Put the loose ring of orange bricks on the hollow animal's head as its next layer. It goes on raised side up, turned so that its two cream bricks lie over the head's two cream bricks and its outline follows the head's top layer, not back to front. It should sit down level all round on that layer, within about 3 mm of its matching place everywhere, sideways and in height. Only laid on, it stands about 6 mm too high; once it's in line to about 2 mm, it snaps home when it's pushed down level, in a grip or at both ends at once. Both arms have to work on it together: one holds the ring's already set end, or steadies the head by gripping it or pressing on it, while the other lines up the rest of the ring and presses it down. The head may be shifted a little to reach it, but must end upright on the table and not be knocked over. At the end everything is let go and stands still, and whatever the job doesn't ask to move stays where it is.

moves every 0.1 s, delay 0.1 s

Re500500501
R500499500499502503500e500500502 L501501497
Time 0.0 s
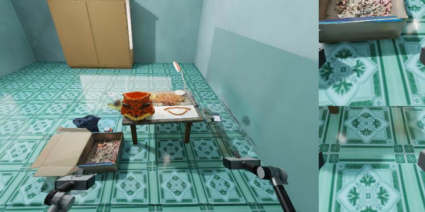C534 R605692395501566575600497501082e610654251 L396703376501568573600499500082e391657232 E500534

R499500499497505506500e499499505 L501501497
R497499498496507507500e498499507 L501501498
R495498498495508509500e497498509
R494498497494509511500e497498511
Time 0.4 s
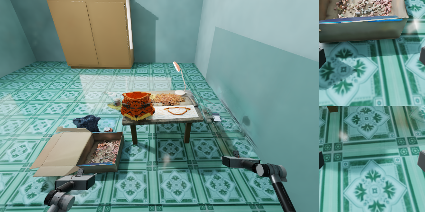C534 R604692394501571571600506493082e609654253 L396703376501568573600499500082e390657232 E500534

R493497495492511512500e496497513
R493495494491514512500e496497515
R492493493491515512500e495496516
R492492492490517513500e495495517
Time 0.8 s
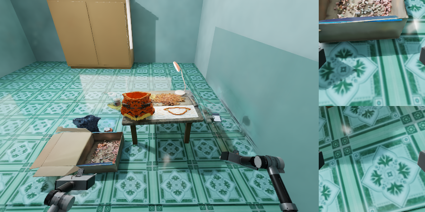C534 R600691391500580560594521473082e607652259 L396703376501568573600499500082e390657232 E500534

R491491490489519513500e495495518
R491489488489519512500e494494518
R492487486490520512500e494494517
R492486484489522511500e494493518
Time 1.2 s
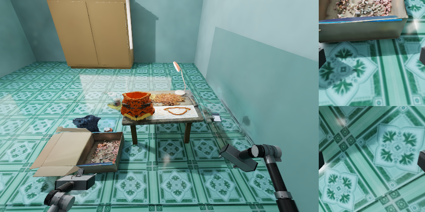C534 R596688385499589545576530443082e605650267 L396703376501568573600499500082e390657232 E500534

R492485483488522509500e494492519
R492483483489522508500e494492519
R493481482489523507500e495492518
R494481481489522506500e495492517
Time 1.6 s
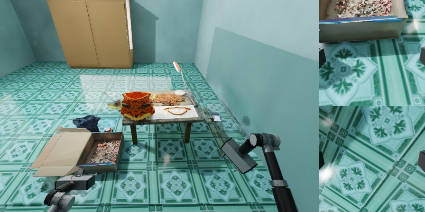C534 R593682376500596528547525415082e602646274 L396703376501568573600499500082e391657232 E500534

R494481482490521505500e495492516
R494480482491521504500e495492515
R495481484492520503500e495493513
R495482485492517502500e496493512
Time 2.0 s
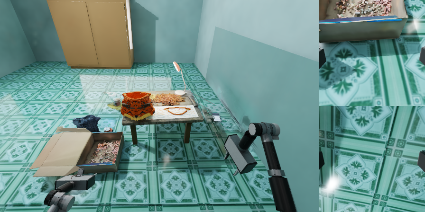C534 R590673366500599511511511401082e600642282 L396703376501568573600499500082e391657231 E500534

R495483486493515501500e497493511
R497486488495513501500e497495508
R498489490496510500500e497496506
R498492493497508500500e498497505
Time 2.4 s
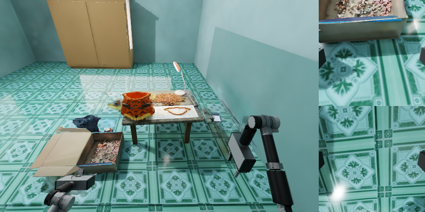C534 R589667361501600502493502400082e599640285 L396703376501568573600499500082e391657231 E500534

R498495497499504501500e499498503
Re500500501
hold
hold
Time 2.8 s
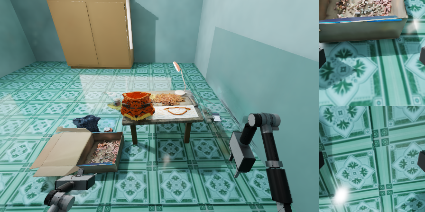C534 R588665359500600500488500401082e598639286 L396703376501568573600499500082e391657232 E500534

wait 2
L501500501e500500502
L505499503499499497500e501500505
L510498506498497494500e502500510
L515496509497495492500e503500515
L520493512497494489500e504500519
L525491514496494487500e505499523
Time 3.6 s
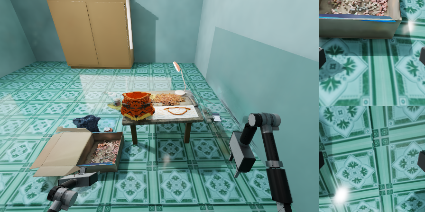C534 R588665359500600500488500401082e598639286 L401703378504571571599489506082e392657236 E500534

L530488515494493485500e506498528
L533484517493492484500e506497532
L537482517492491484500e507495534
L540478516492491484500e507493536
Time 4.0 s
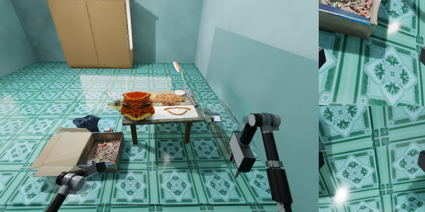C534 R588665359500600500488500401082e598639286 L416697384514576563591465523082e394655250 E500534

L544474515490491483500e508491539
L545471513489490483500e509489541
L546467510488490484500e509486542
L545464507487491486500e509483543
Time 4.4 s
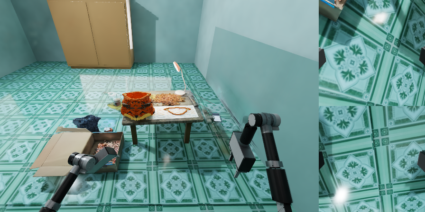C534 R588665359500600500488500401082e598639286 L433687388524581553576450541082e398651265 E500534

L544460504486491488500e510480544
L542457501485491489500e510478543
L539456496485491491500e510475542
L536454493485491494500e510473540
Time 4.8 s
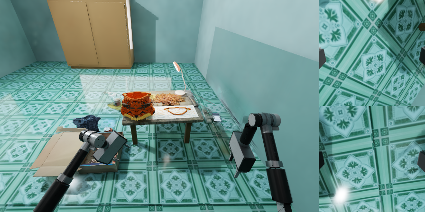C534 R588665359500600500488500401082e598639286 L452671388533587538559450564082e402642283 E500534

L533454490485491496500e511471539
L527454488486491498500e510469536
L522454486487491501500e509468534
L518454484488491503500e510466533
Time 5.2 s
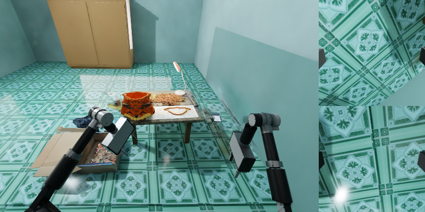C534 R588665359500600500488500401082e598639286 L465652382533592521545465582082e406630299 E500534

L512455484489491504500e509466529
L508457483490490506500e509466526
L505458483492491507500e509466524
L501461484493492508500e508468521
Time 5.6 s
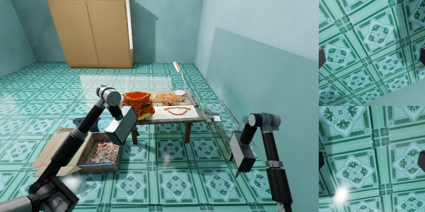C534 R588665359500600500488500401082e598639286 L469632373522597508532486594082e410614312 E500534

L498464485494491509500e508469518
L497466486496491508500e507471516
L496470487497493508500e505475512
L494474489498494508500e505477510
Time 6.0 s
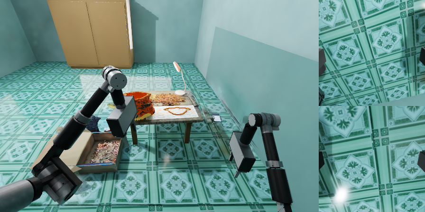C534 R588665359500600500488500401082e598639286 L468619367510599502521496598082e413603318 E500534

L495478492499494506500e504481508
L496482493499495505500e504485506
L497487495500497504500e503489504
L499493498e501494503
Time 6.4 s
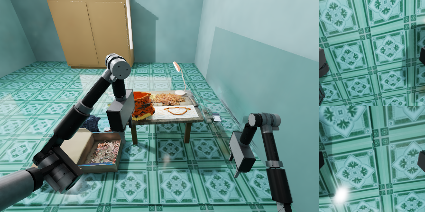C534 R588665359500600500488500401082e598639286 L466611363501600500514500599082e415596321 E500534

L499498499e501497501
L499500500
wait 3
B505500501
B510500502
B515500502
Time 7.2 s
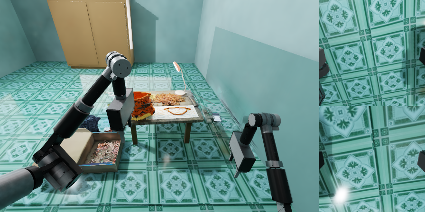C534 R588665359500600500488500401082e598639287 L466609363500600500513500599082e415594322 E500534

B518500502
B519500502
B519500503
B519500503
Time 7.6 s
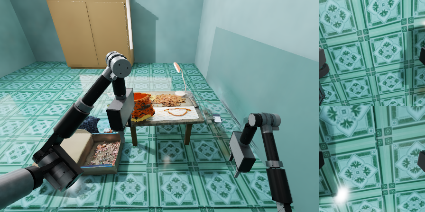C534 R588665359500600500488500401082e598639286 L466609363500600500513500599082e415594322 E500534

B519500503
B519500502
B519500502
B519500502
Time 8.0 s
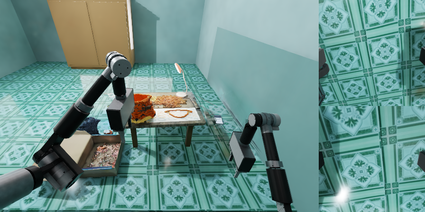C534 R588665359500600500488500401082e598639286 L466609363500600500513500599082e415594322 E500534

B519500502
B519500503
B519500503
B519501503
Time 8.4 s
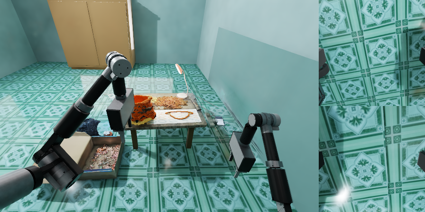C534 R588665359500600500488500401082e598639286 L466609363500600500513500599082e415594322 E500534

B518501503
B518501503
B519501502
B519501502
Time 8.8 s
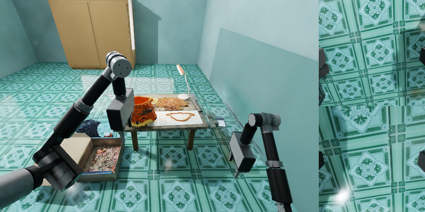C534 R588665359500600500488500401082e598639286 L466609363500600500513500599082e415594322 E500534

B519501502
B519501502
B519501503
B519501503
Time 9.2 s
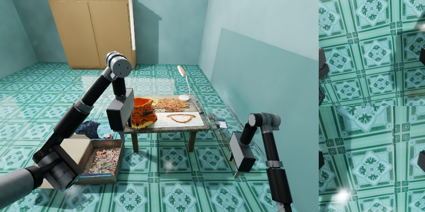C534 R588665359500600500488500401082e598639286 L466609363500600500513500599082e415594322 E500534

B519501503
B519501503
B519501502
B519501502
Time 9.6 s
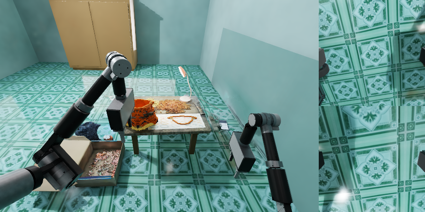C534 R588665359500600500488500401082e598639286 L466609363500600500513500599082e415594322 E500534

B519501502
B519501503
B519501503
B519501503
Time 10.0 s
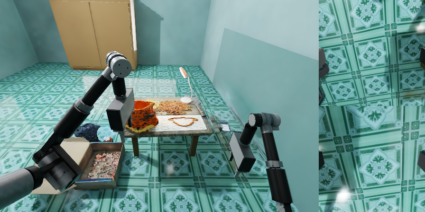C534 R588665359500600500488500401082e598639286 L466609363500600500513500599082e415594322 E500534

B519501503
B519501502
B519502502
B519502502
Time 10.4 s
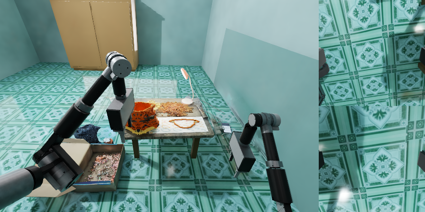C534 R588665359500600500488500401082e598639286 L466609363500600500513500599082e415594322 E500534

B519502503
B519501503
B519501503
B519501503
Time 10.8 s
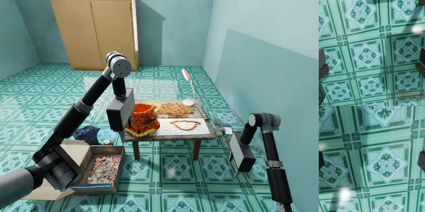C534 R588665359500600500488500401082e598639286 L466609363500600500513500599082e415594322 E500534

B519501502
B519501502
B519501502
B519501503
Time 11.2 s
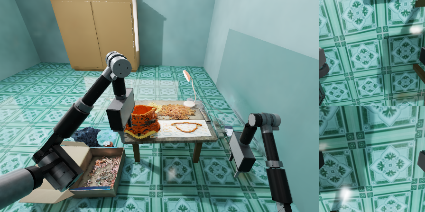C534 R588665359500600500488500401082e598639286 L466609363500600500513500599082e415594322 E500534

B519501503
B519501503
B519501502
B519501502
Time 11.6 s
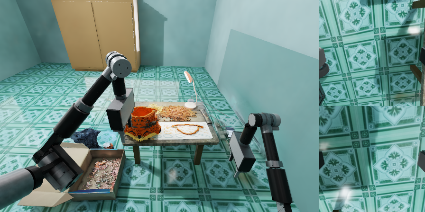C534 R588665359500600500488500401082e598639286 L466609363500600500513500599082e415594322 E500534

B519501503
B519501503
B519501503
B519502503
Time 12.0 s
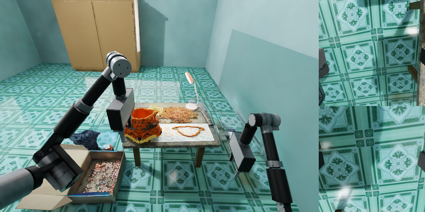C534 R588665359500600500488500401082e598639286 L466609363500600500513500599082e415594322 E500534

B519502502
B519502502
B519501503
B519501503
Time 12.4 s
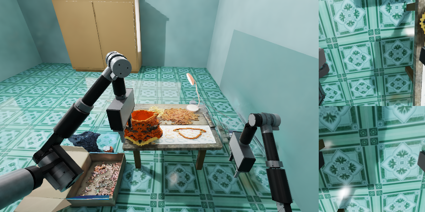C534 R588665359500600500488500401082e598639286 L466609363500600500513500599082e415594322 E500534

B519501503
B519501502
B519501502
B519501502
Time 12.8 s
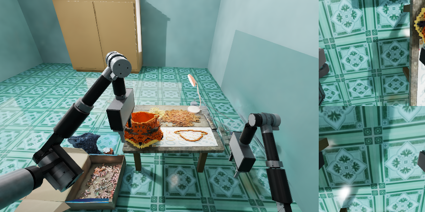C534 R588665359500600500488500401082e598639286 L466609363500600500513500599082e415594322 E500534

B519501503
B519501503
B519501503
B519501503
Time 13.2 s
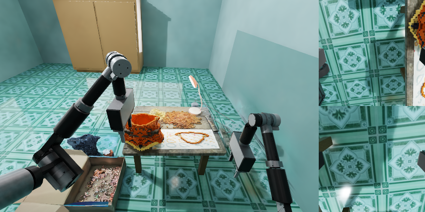C534 R588665359500600500488500401082e598639286 L466609363500600500513500599082e415594322 E500534

B519501502
B519501502
B519501502
B519501503
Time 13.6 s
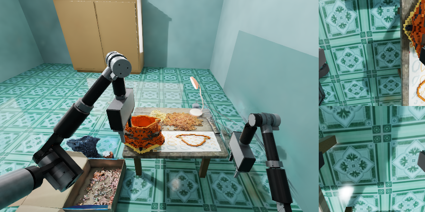C534 R588665359500600500488500401082e598639286 L466609363500600500513500599082e415594322 E500534

B519501503
B519502503
B519502502
B519502502
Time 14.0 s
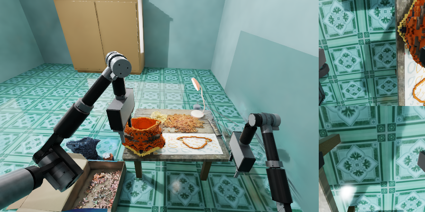C534 R588665359500600500488500401082e598639286 L466609363500600500513500599082e415594322 E500534

B519501502
B519501503
B519501503
B519501503
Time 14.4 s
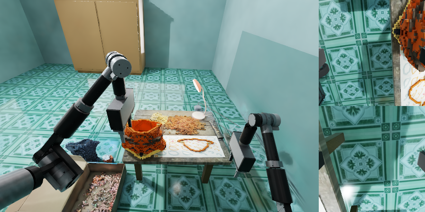C534 R588665359500600500488500401082e598639286 L466609363500600500513500599082e415594322 E500534

B519501503
B520501502
B520501502
B520501502
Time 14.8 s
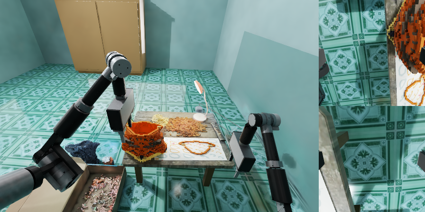C534 R588665359500600500488500401082e598639286 L466609363500600500513500599082e415594322 E500534

B519501503
B519501503
B519501503
B519501502
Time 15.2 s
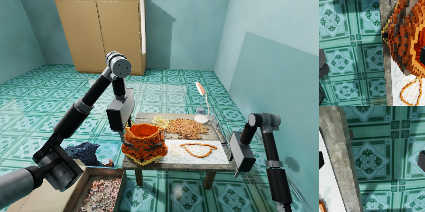C534 R588665359500600500488500401082e598639286 L466609363500600500513500599082e415594322 E500534

B519501502
B519501503
B519501503
B519501503
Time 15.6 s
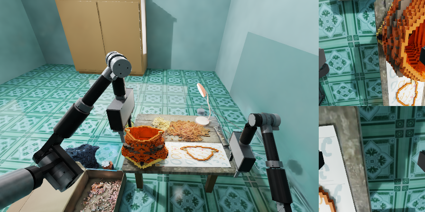C534 R588665359500600500488500401082e598639286 L466609363500600500513500599082e415594322 E500534

B519501502
B519501502
B519502503
B519502503
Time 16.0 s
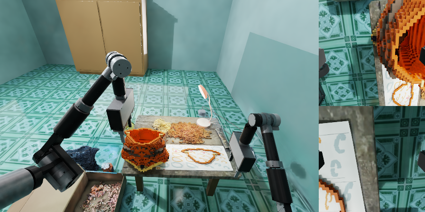C534 R588665359500600500488500401082e598639286 L466609363500600500513500599082e415594322 E500534

B519502503
B519501503
B519501502
B519501502
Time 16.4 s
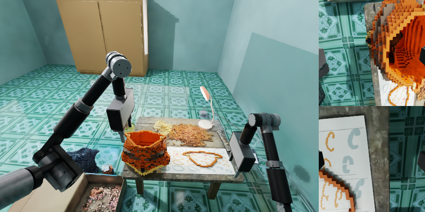C534 R588665359500600500488500401082e598639286 L466609363500600500513500599082e415594322 E500534

B519501502
B519501503
B519501503
B519501502
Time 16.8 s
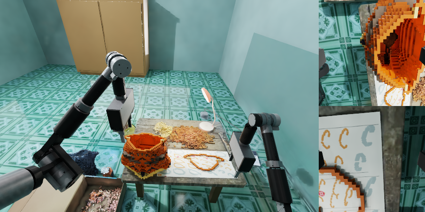C534 R588665359500600500488500401082e598639286 L466609363500600500513500599082e415594322 E500534

B519501503
B519501503
B519501503
B520501503
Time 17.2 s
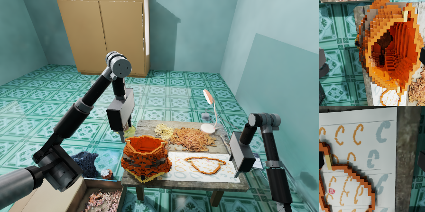C534 R588665359500600500488500401082e598639286 L466609363500600500513500599082e415594322 E500534

B520501502
B520501502
B519501502
B519501503
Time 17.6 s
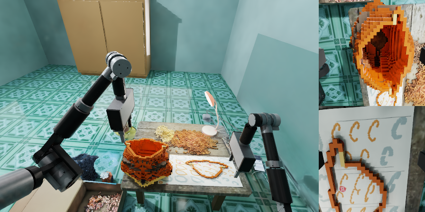C534 R588665359500600500488500401082e598639286 L466609363500600500513500599082e415594322 E500534

B519501503
B519501503
B519501503
B519501502
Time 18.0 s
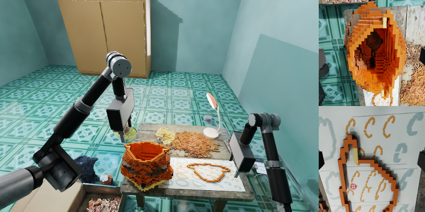C534 R588665359500600500488500401082e598639286 L466609363500600500513500599082e415594322 E500534

B519501502
B519501502
B519502503
B514502502
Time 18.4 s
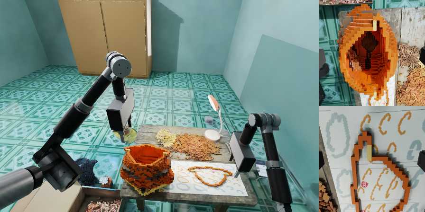C534 R588665359500600500488500401082e598639286 L466609363500600500513500599082e415594322 E500534

B509501501
hold
hold
hold
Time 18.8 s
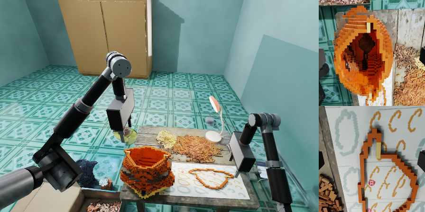C534 R588665359500600500488500401082e598639286 L466609363500600500513500599082e415594322 E500534

hold
R500504500500500499464 L501499499500499501500
R499507500499500499464 L501498499
R499506500499501500488 L501498499
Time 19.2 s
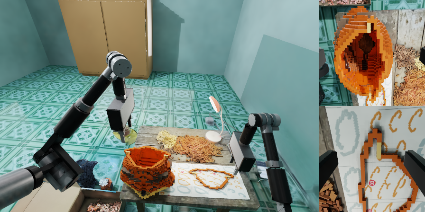C534 R588665359500600500488500401053e598640286 L466609362500600500513500599082e415594322 E500534

R499506499 L501498499
R499506499 L501499499
R499505499 L501499499e495496503
R499503499 Le494495503
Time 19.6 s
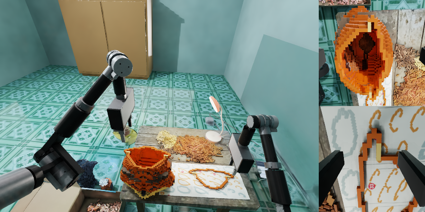C534 R588668359501600500487500401046e598640285 L466608362499600500512500599082e416594322 E500534

R499503500
R500504500 L500499500
R500504500
R500504500 L501499499
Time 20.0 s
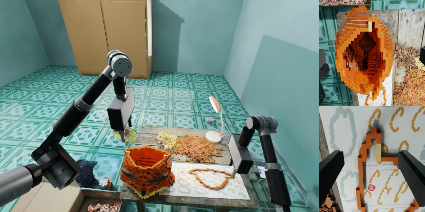C534 R588669359500600500487500401046e598641285 L466608362499600500512500599082e415593323 E500534

R500504500
R500504500 L500499499
R500504500
R500504500 L501499499
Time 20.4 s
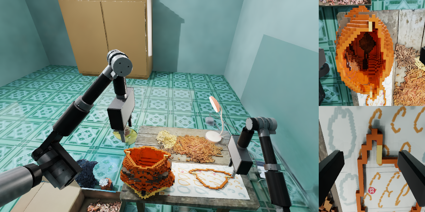C534 R588670359501600500487500401046e598641284 L466608362499600500512500599082e415593323 E500534

R500504500 L501499499
R500504499 L501499499
R500504499 L500498500
R500502500 L500499500
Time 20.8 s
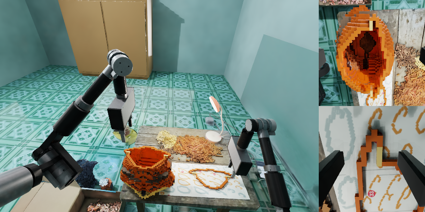C534 R588672359501600500487500401046e598641283 L467608361499600500512500599082e415592323 E500534

hold
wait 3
R500505500
R500510500
R500510499
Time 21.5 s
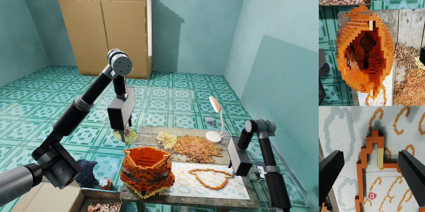C534 R588674359501600500487500401046e598642283 L467607361499600500512500599082e415592323 E500534

R500509500
R500505500
R500504499
R500506500
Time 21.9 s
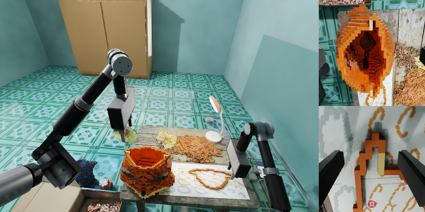C534 R588677359501600500487500401046e598643282 L467607361499600500512500599082e415592323 E500534

R500507500
R500505500
R500504500
R500504500
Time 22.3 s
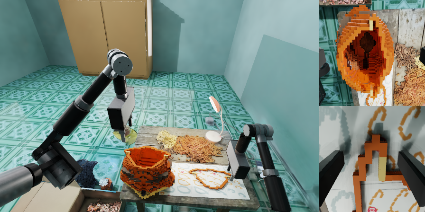C534 R588679359501600500487500401046e598643281 L467607361499600500512500599082e415592323 E500534

R500503499
R500501499500500500460
R500500500500500500460
R500500500500500500477
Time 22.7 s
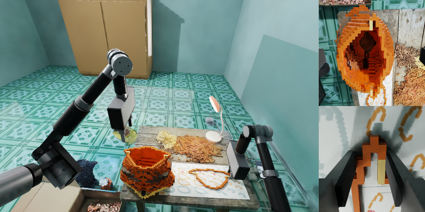C534 R588680359501600499487499401023e598643280 L467607361499600500512500599082e415592323 E500534

R500500500500500500478
R500501500500500500478
R500497500
R500494500
R500491501
R500488501
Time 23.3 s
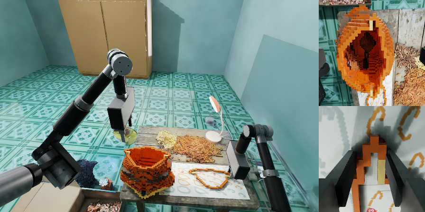C534 R588679359501600499487499401023e598643281 L467607361499600500512500599082e415592323 E500534

R501493501
hold
hold
hold
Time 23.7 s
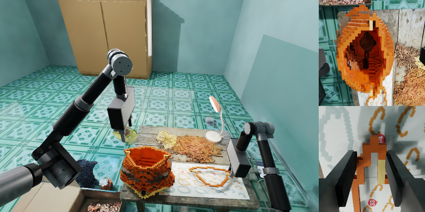C534 R588676359501600500487500401023e597641283 L467607361499600500512500599082e415592323 E500534

R492486502e495495508
R474450507e482482527
R455412509e468465546
R448393504e461454551
R454402496e465453543
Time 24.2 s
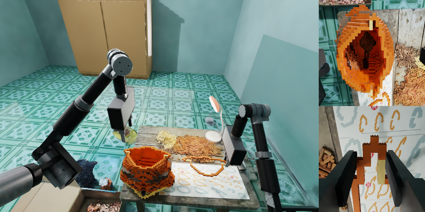C534 R575650360501600498486498401023e589633294 L467607361499600500512500599082e415592323 E500534

R470434496e477467527
R488473499e490487510
R498495500
hold
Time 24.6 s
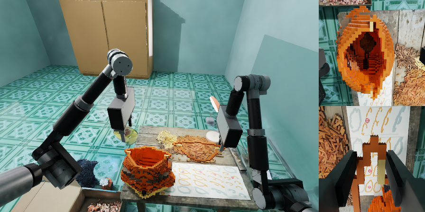C534 R564627359501600500487500401023e579620305 L467607361499600500512500599082e415592323 E500534

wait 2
R488500502e494499500
R456500507501499501490e480492502
R420501507e465485503
R400501501e455478502
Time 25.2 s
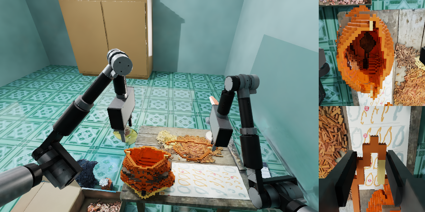C534 R547628361500600500486500401023e572617305 L467607361499600500512500599082e415592323 E500534

R399501493499500500490e454476500
R413501487500501499490e460479498
R445501489e475486498
R479500495e490494499
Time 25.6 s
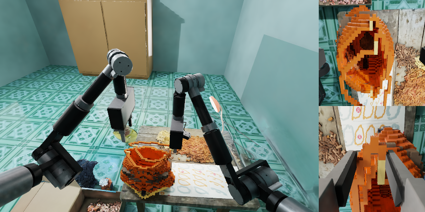C534 R511629357501600500486500401023e558610305 L467607361499600500512500599082e415592323 E500534

R497500499
hold
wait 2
R499501502
R497502503
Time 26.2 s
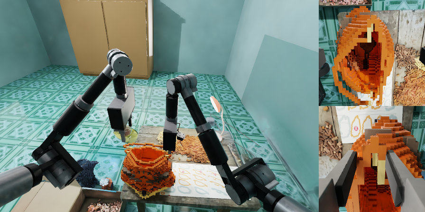C534 R510629357501600500486500401023e556609305 L467607361499600500512500599082e415592323 E500534

R497502503500500499490
R498501503
R499502501
R500504500
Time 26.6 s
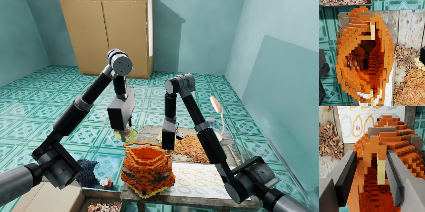C534 R510629358501600500486500401023e556608305 L467607361499600500512500599082e415592323 E500534

R500505500e507501504
R500504500e507500504
R502504501
R500504500
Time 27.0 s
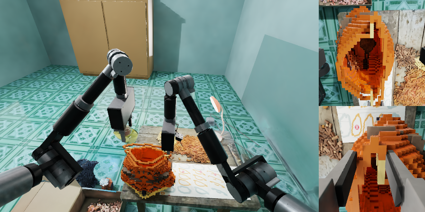C534 R509631358501600500486500401023e557608306 L467607361499600500512500599082e415592323 E500534

R500505500
R500505500
R501504500
R500504500
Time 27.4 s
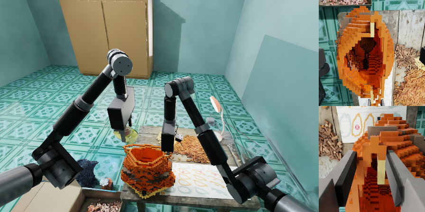C534 R509632358501600500486500401023e557609306 L467607361499600500512500599082e415592323 E500534

R500503500
Re505499503
Re505499504
hold
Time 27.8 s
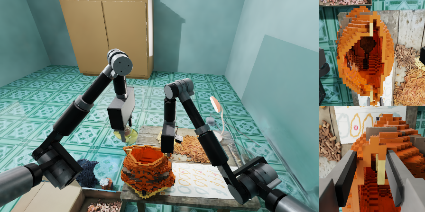C534 R509633358501600500486500401023e558610306 L467607361499600500512500599082e415592323 E500534

hold
hold
L501521502e496512496
L503561503e487536487
L501569500499501500500e485540484
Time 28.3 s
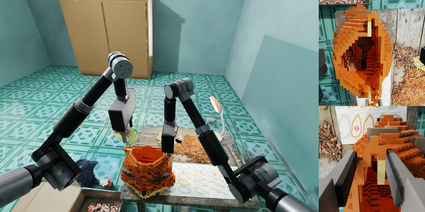C534 R510633358502600500486500401023e559610306 L468613362500600502512498599082e414595322 E500534

L499537497e492522491
L499508498
hold
hold
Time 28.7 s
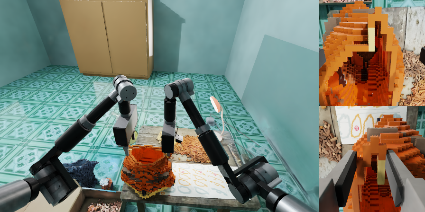C534 R510633358501600500486500401023e559610306 L468628362499600500513500599082e411604318 E500534

hold
L500502500500500500460
L500503500500500500460
R499501500 L500504500500500500479
R499501499 L500503500500500500489
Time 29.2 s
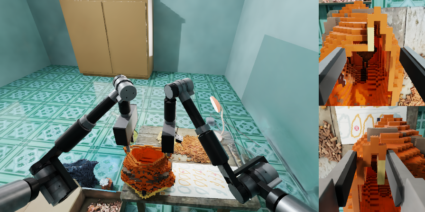C534 R509633358501600500486500401023e559610306 L468628362500600500513500599043e411604318 E500534

L499503500500500500481
L500504500500500500484e493498502
R500501500 L500504500500500500494e493497502
L498503501
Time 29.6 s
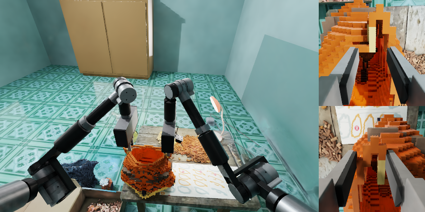C534 R509634358501600500486500401023e559610306 L468630362500600500513500599023e409604318 E500534

L500502500
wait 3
R499501500 L498503502
L496506503
L497507502
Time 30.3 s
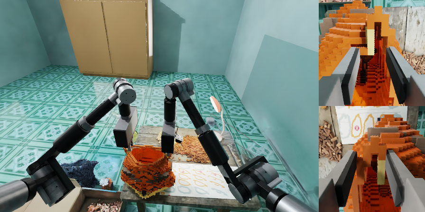C534 R509634358502600500486500401023e559610306 L467630362500600500513500599022e408604318 E500534

L499506500
L500505500
R500501500 L500504500
R500502500 L500503500
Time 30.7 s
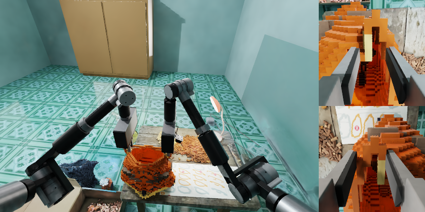C534 R509634358502600500486501401023e559610306 L467632363500600501513499599022e407605318 E500534

L499503500
R500502500 L499502500
R500503500 L500502500
R500503500e505500503 L500503500
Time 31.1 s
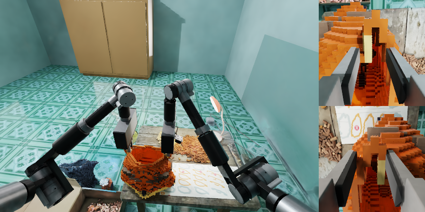C534 R509634358501600500486500401023e559610306 L467633363500600501513499599022e407606318 E500534

R500503500e505499503 L500504500e495498501
R501503501 L500503500e495498502
R500503500 L499503500
R500503500
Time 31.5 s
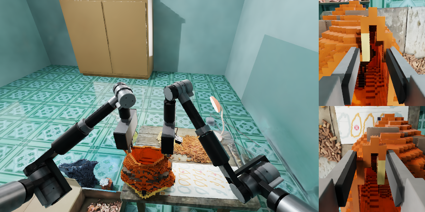C534 R509635358501600500486501401023e560610306 L467634363500600501513499599022e406605318 E500534

R500504500
R500502500
hold
L500497500
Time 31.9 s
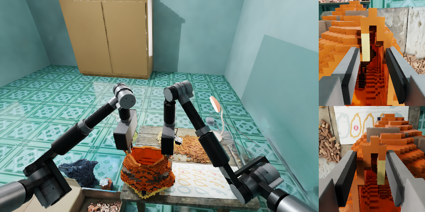C534 R509636358501600500486501401023e560611306 L467635363500600501513499599022e406606318 E500534

R500499500 L500495500
L500495500
L500497500
R500499500 L500497500500500500540
L500496500500500500540
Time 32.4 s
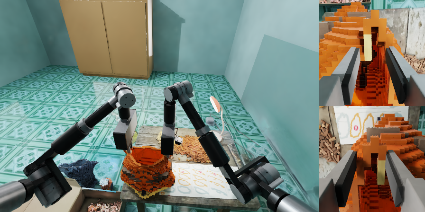C534 R509636358501600500486500401023e560611306 L466634362499600500513500599035e406605318 E500534

L501496500500500500535
R500499500 L501496500500500500521
L500496500
L500497500
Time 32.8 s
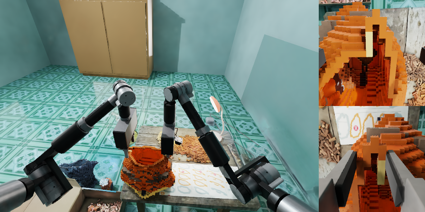C534 R509636358501600500486500401023e560611306 L467632362499600500513500599082e406604319 E500534

L500497500
R500499500 L500497500
L500496501
R500499500 L500496501
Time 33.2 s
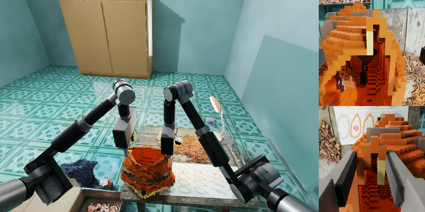C534 R509636358501600500486501401023e560610306 L467631362499600500513500599082e406604319 E500534

Re504498504 L500497500
Re504498504 L500497500
L500498500
hold
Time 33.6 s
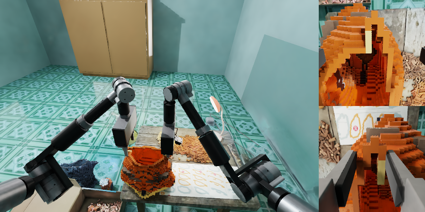C534 R509636358502600500486500401023e561610307 L466629362499600500513500599082e407603319 E500534

hold
hold
L502477500e507487506
L505434497e518462515
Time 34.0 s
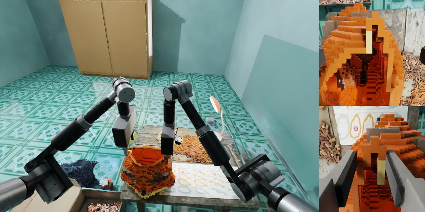C534 R509636358502600500486500401023e561610307 L466628362499600500513500599082e407601320 E500534

L506426495e520457515
L504462498e510478507
L502492500
hold
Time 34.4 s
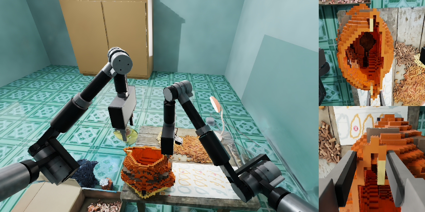C534 R509636358502600500486500401023e561610307 L468606361500600501513499599082e413589324 E500534

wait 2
R500500500499500500521
R500500500499500500521
R500500500500499500510
hold
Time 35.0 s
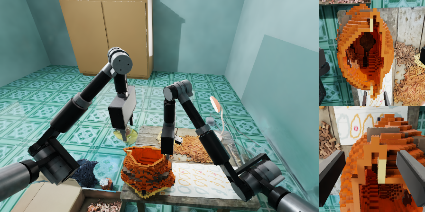C534 R509635358502600500486500401044e561610307 L468606361500600501513499599082e413589324 E500534

hold
hold
R500494500500500500513
R500488500500500500513
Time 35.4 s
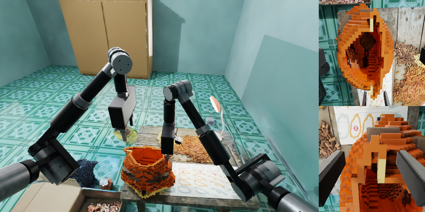C534 R509635358502600500486500401049e561609308 L468606361500600501513499599082e413589324 E500534

R500486500
R500486500
R500491501
R500491501
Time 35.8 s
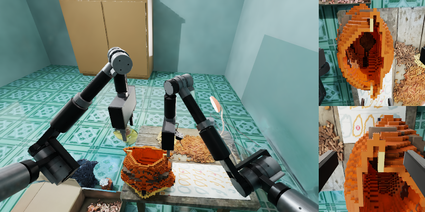C534 R510630358502600500486501401057e561606309 L468606361500600501513499599082e413589324 E500534

R500488500
R499486500
R499486500
R500487500
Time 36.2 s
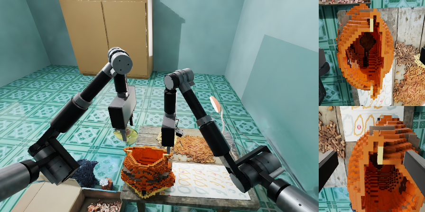C534 R509624358502600500486500401057e560603311 L468606361500600501513499599082e413589324 E500534

R500487500
R500488500
R500494500
hold
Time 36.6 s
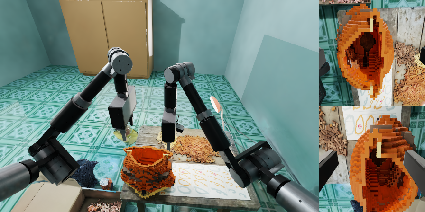C534 R509619358502600500486501401057e559600312 L468606361500600501513499599082e413589324 E500534

hold
hold
hold
hold
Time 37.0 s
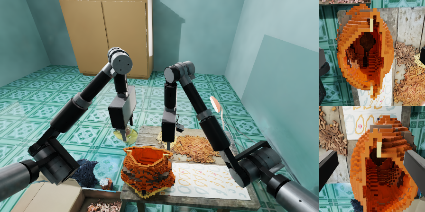C534 R509619358502600500486501401057e559600312 L468606361500600501513499599082e413589324 E500534

hold
hold
hold
hold
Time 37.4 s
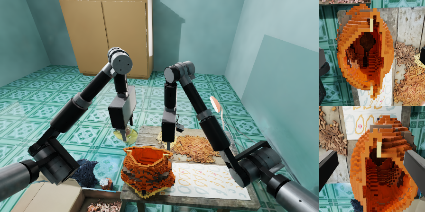C534 R509619358502600500486501401057e559600312 L468606361500600501513499599082e413589324 E500534

hold
hold
hold
hold
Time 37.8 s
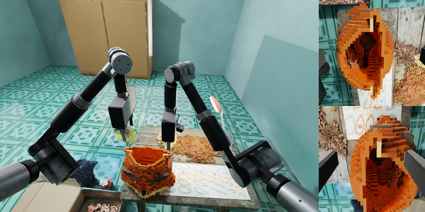C534 R509619358502600500486501401057e559600312 L468606361500600501513499599082e413589324 E500534

done
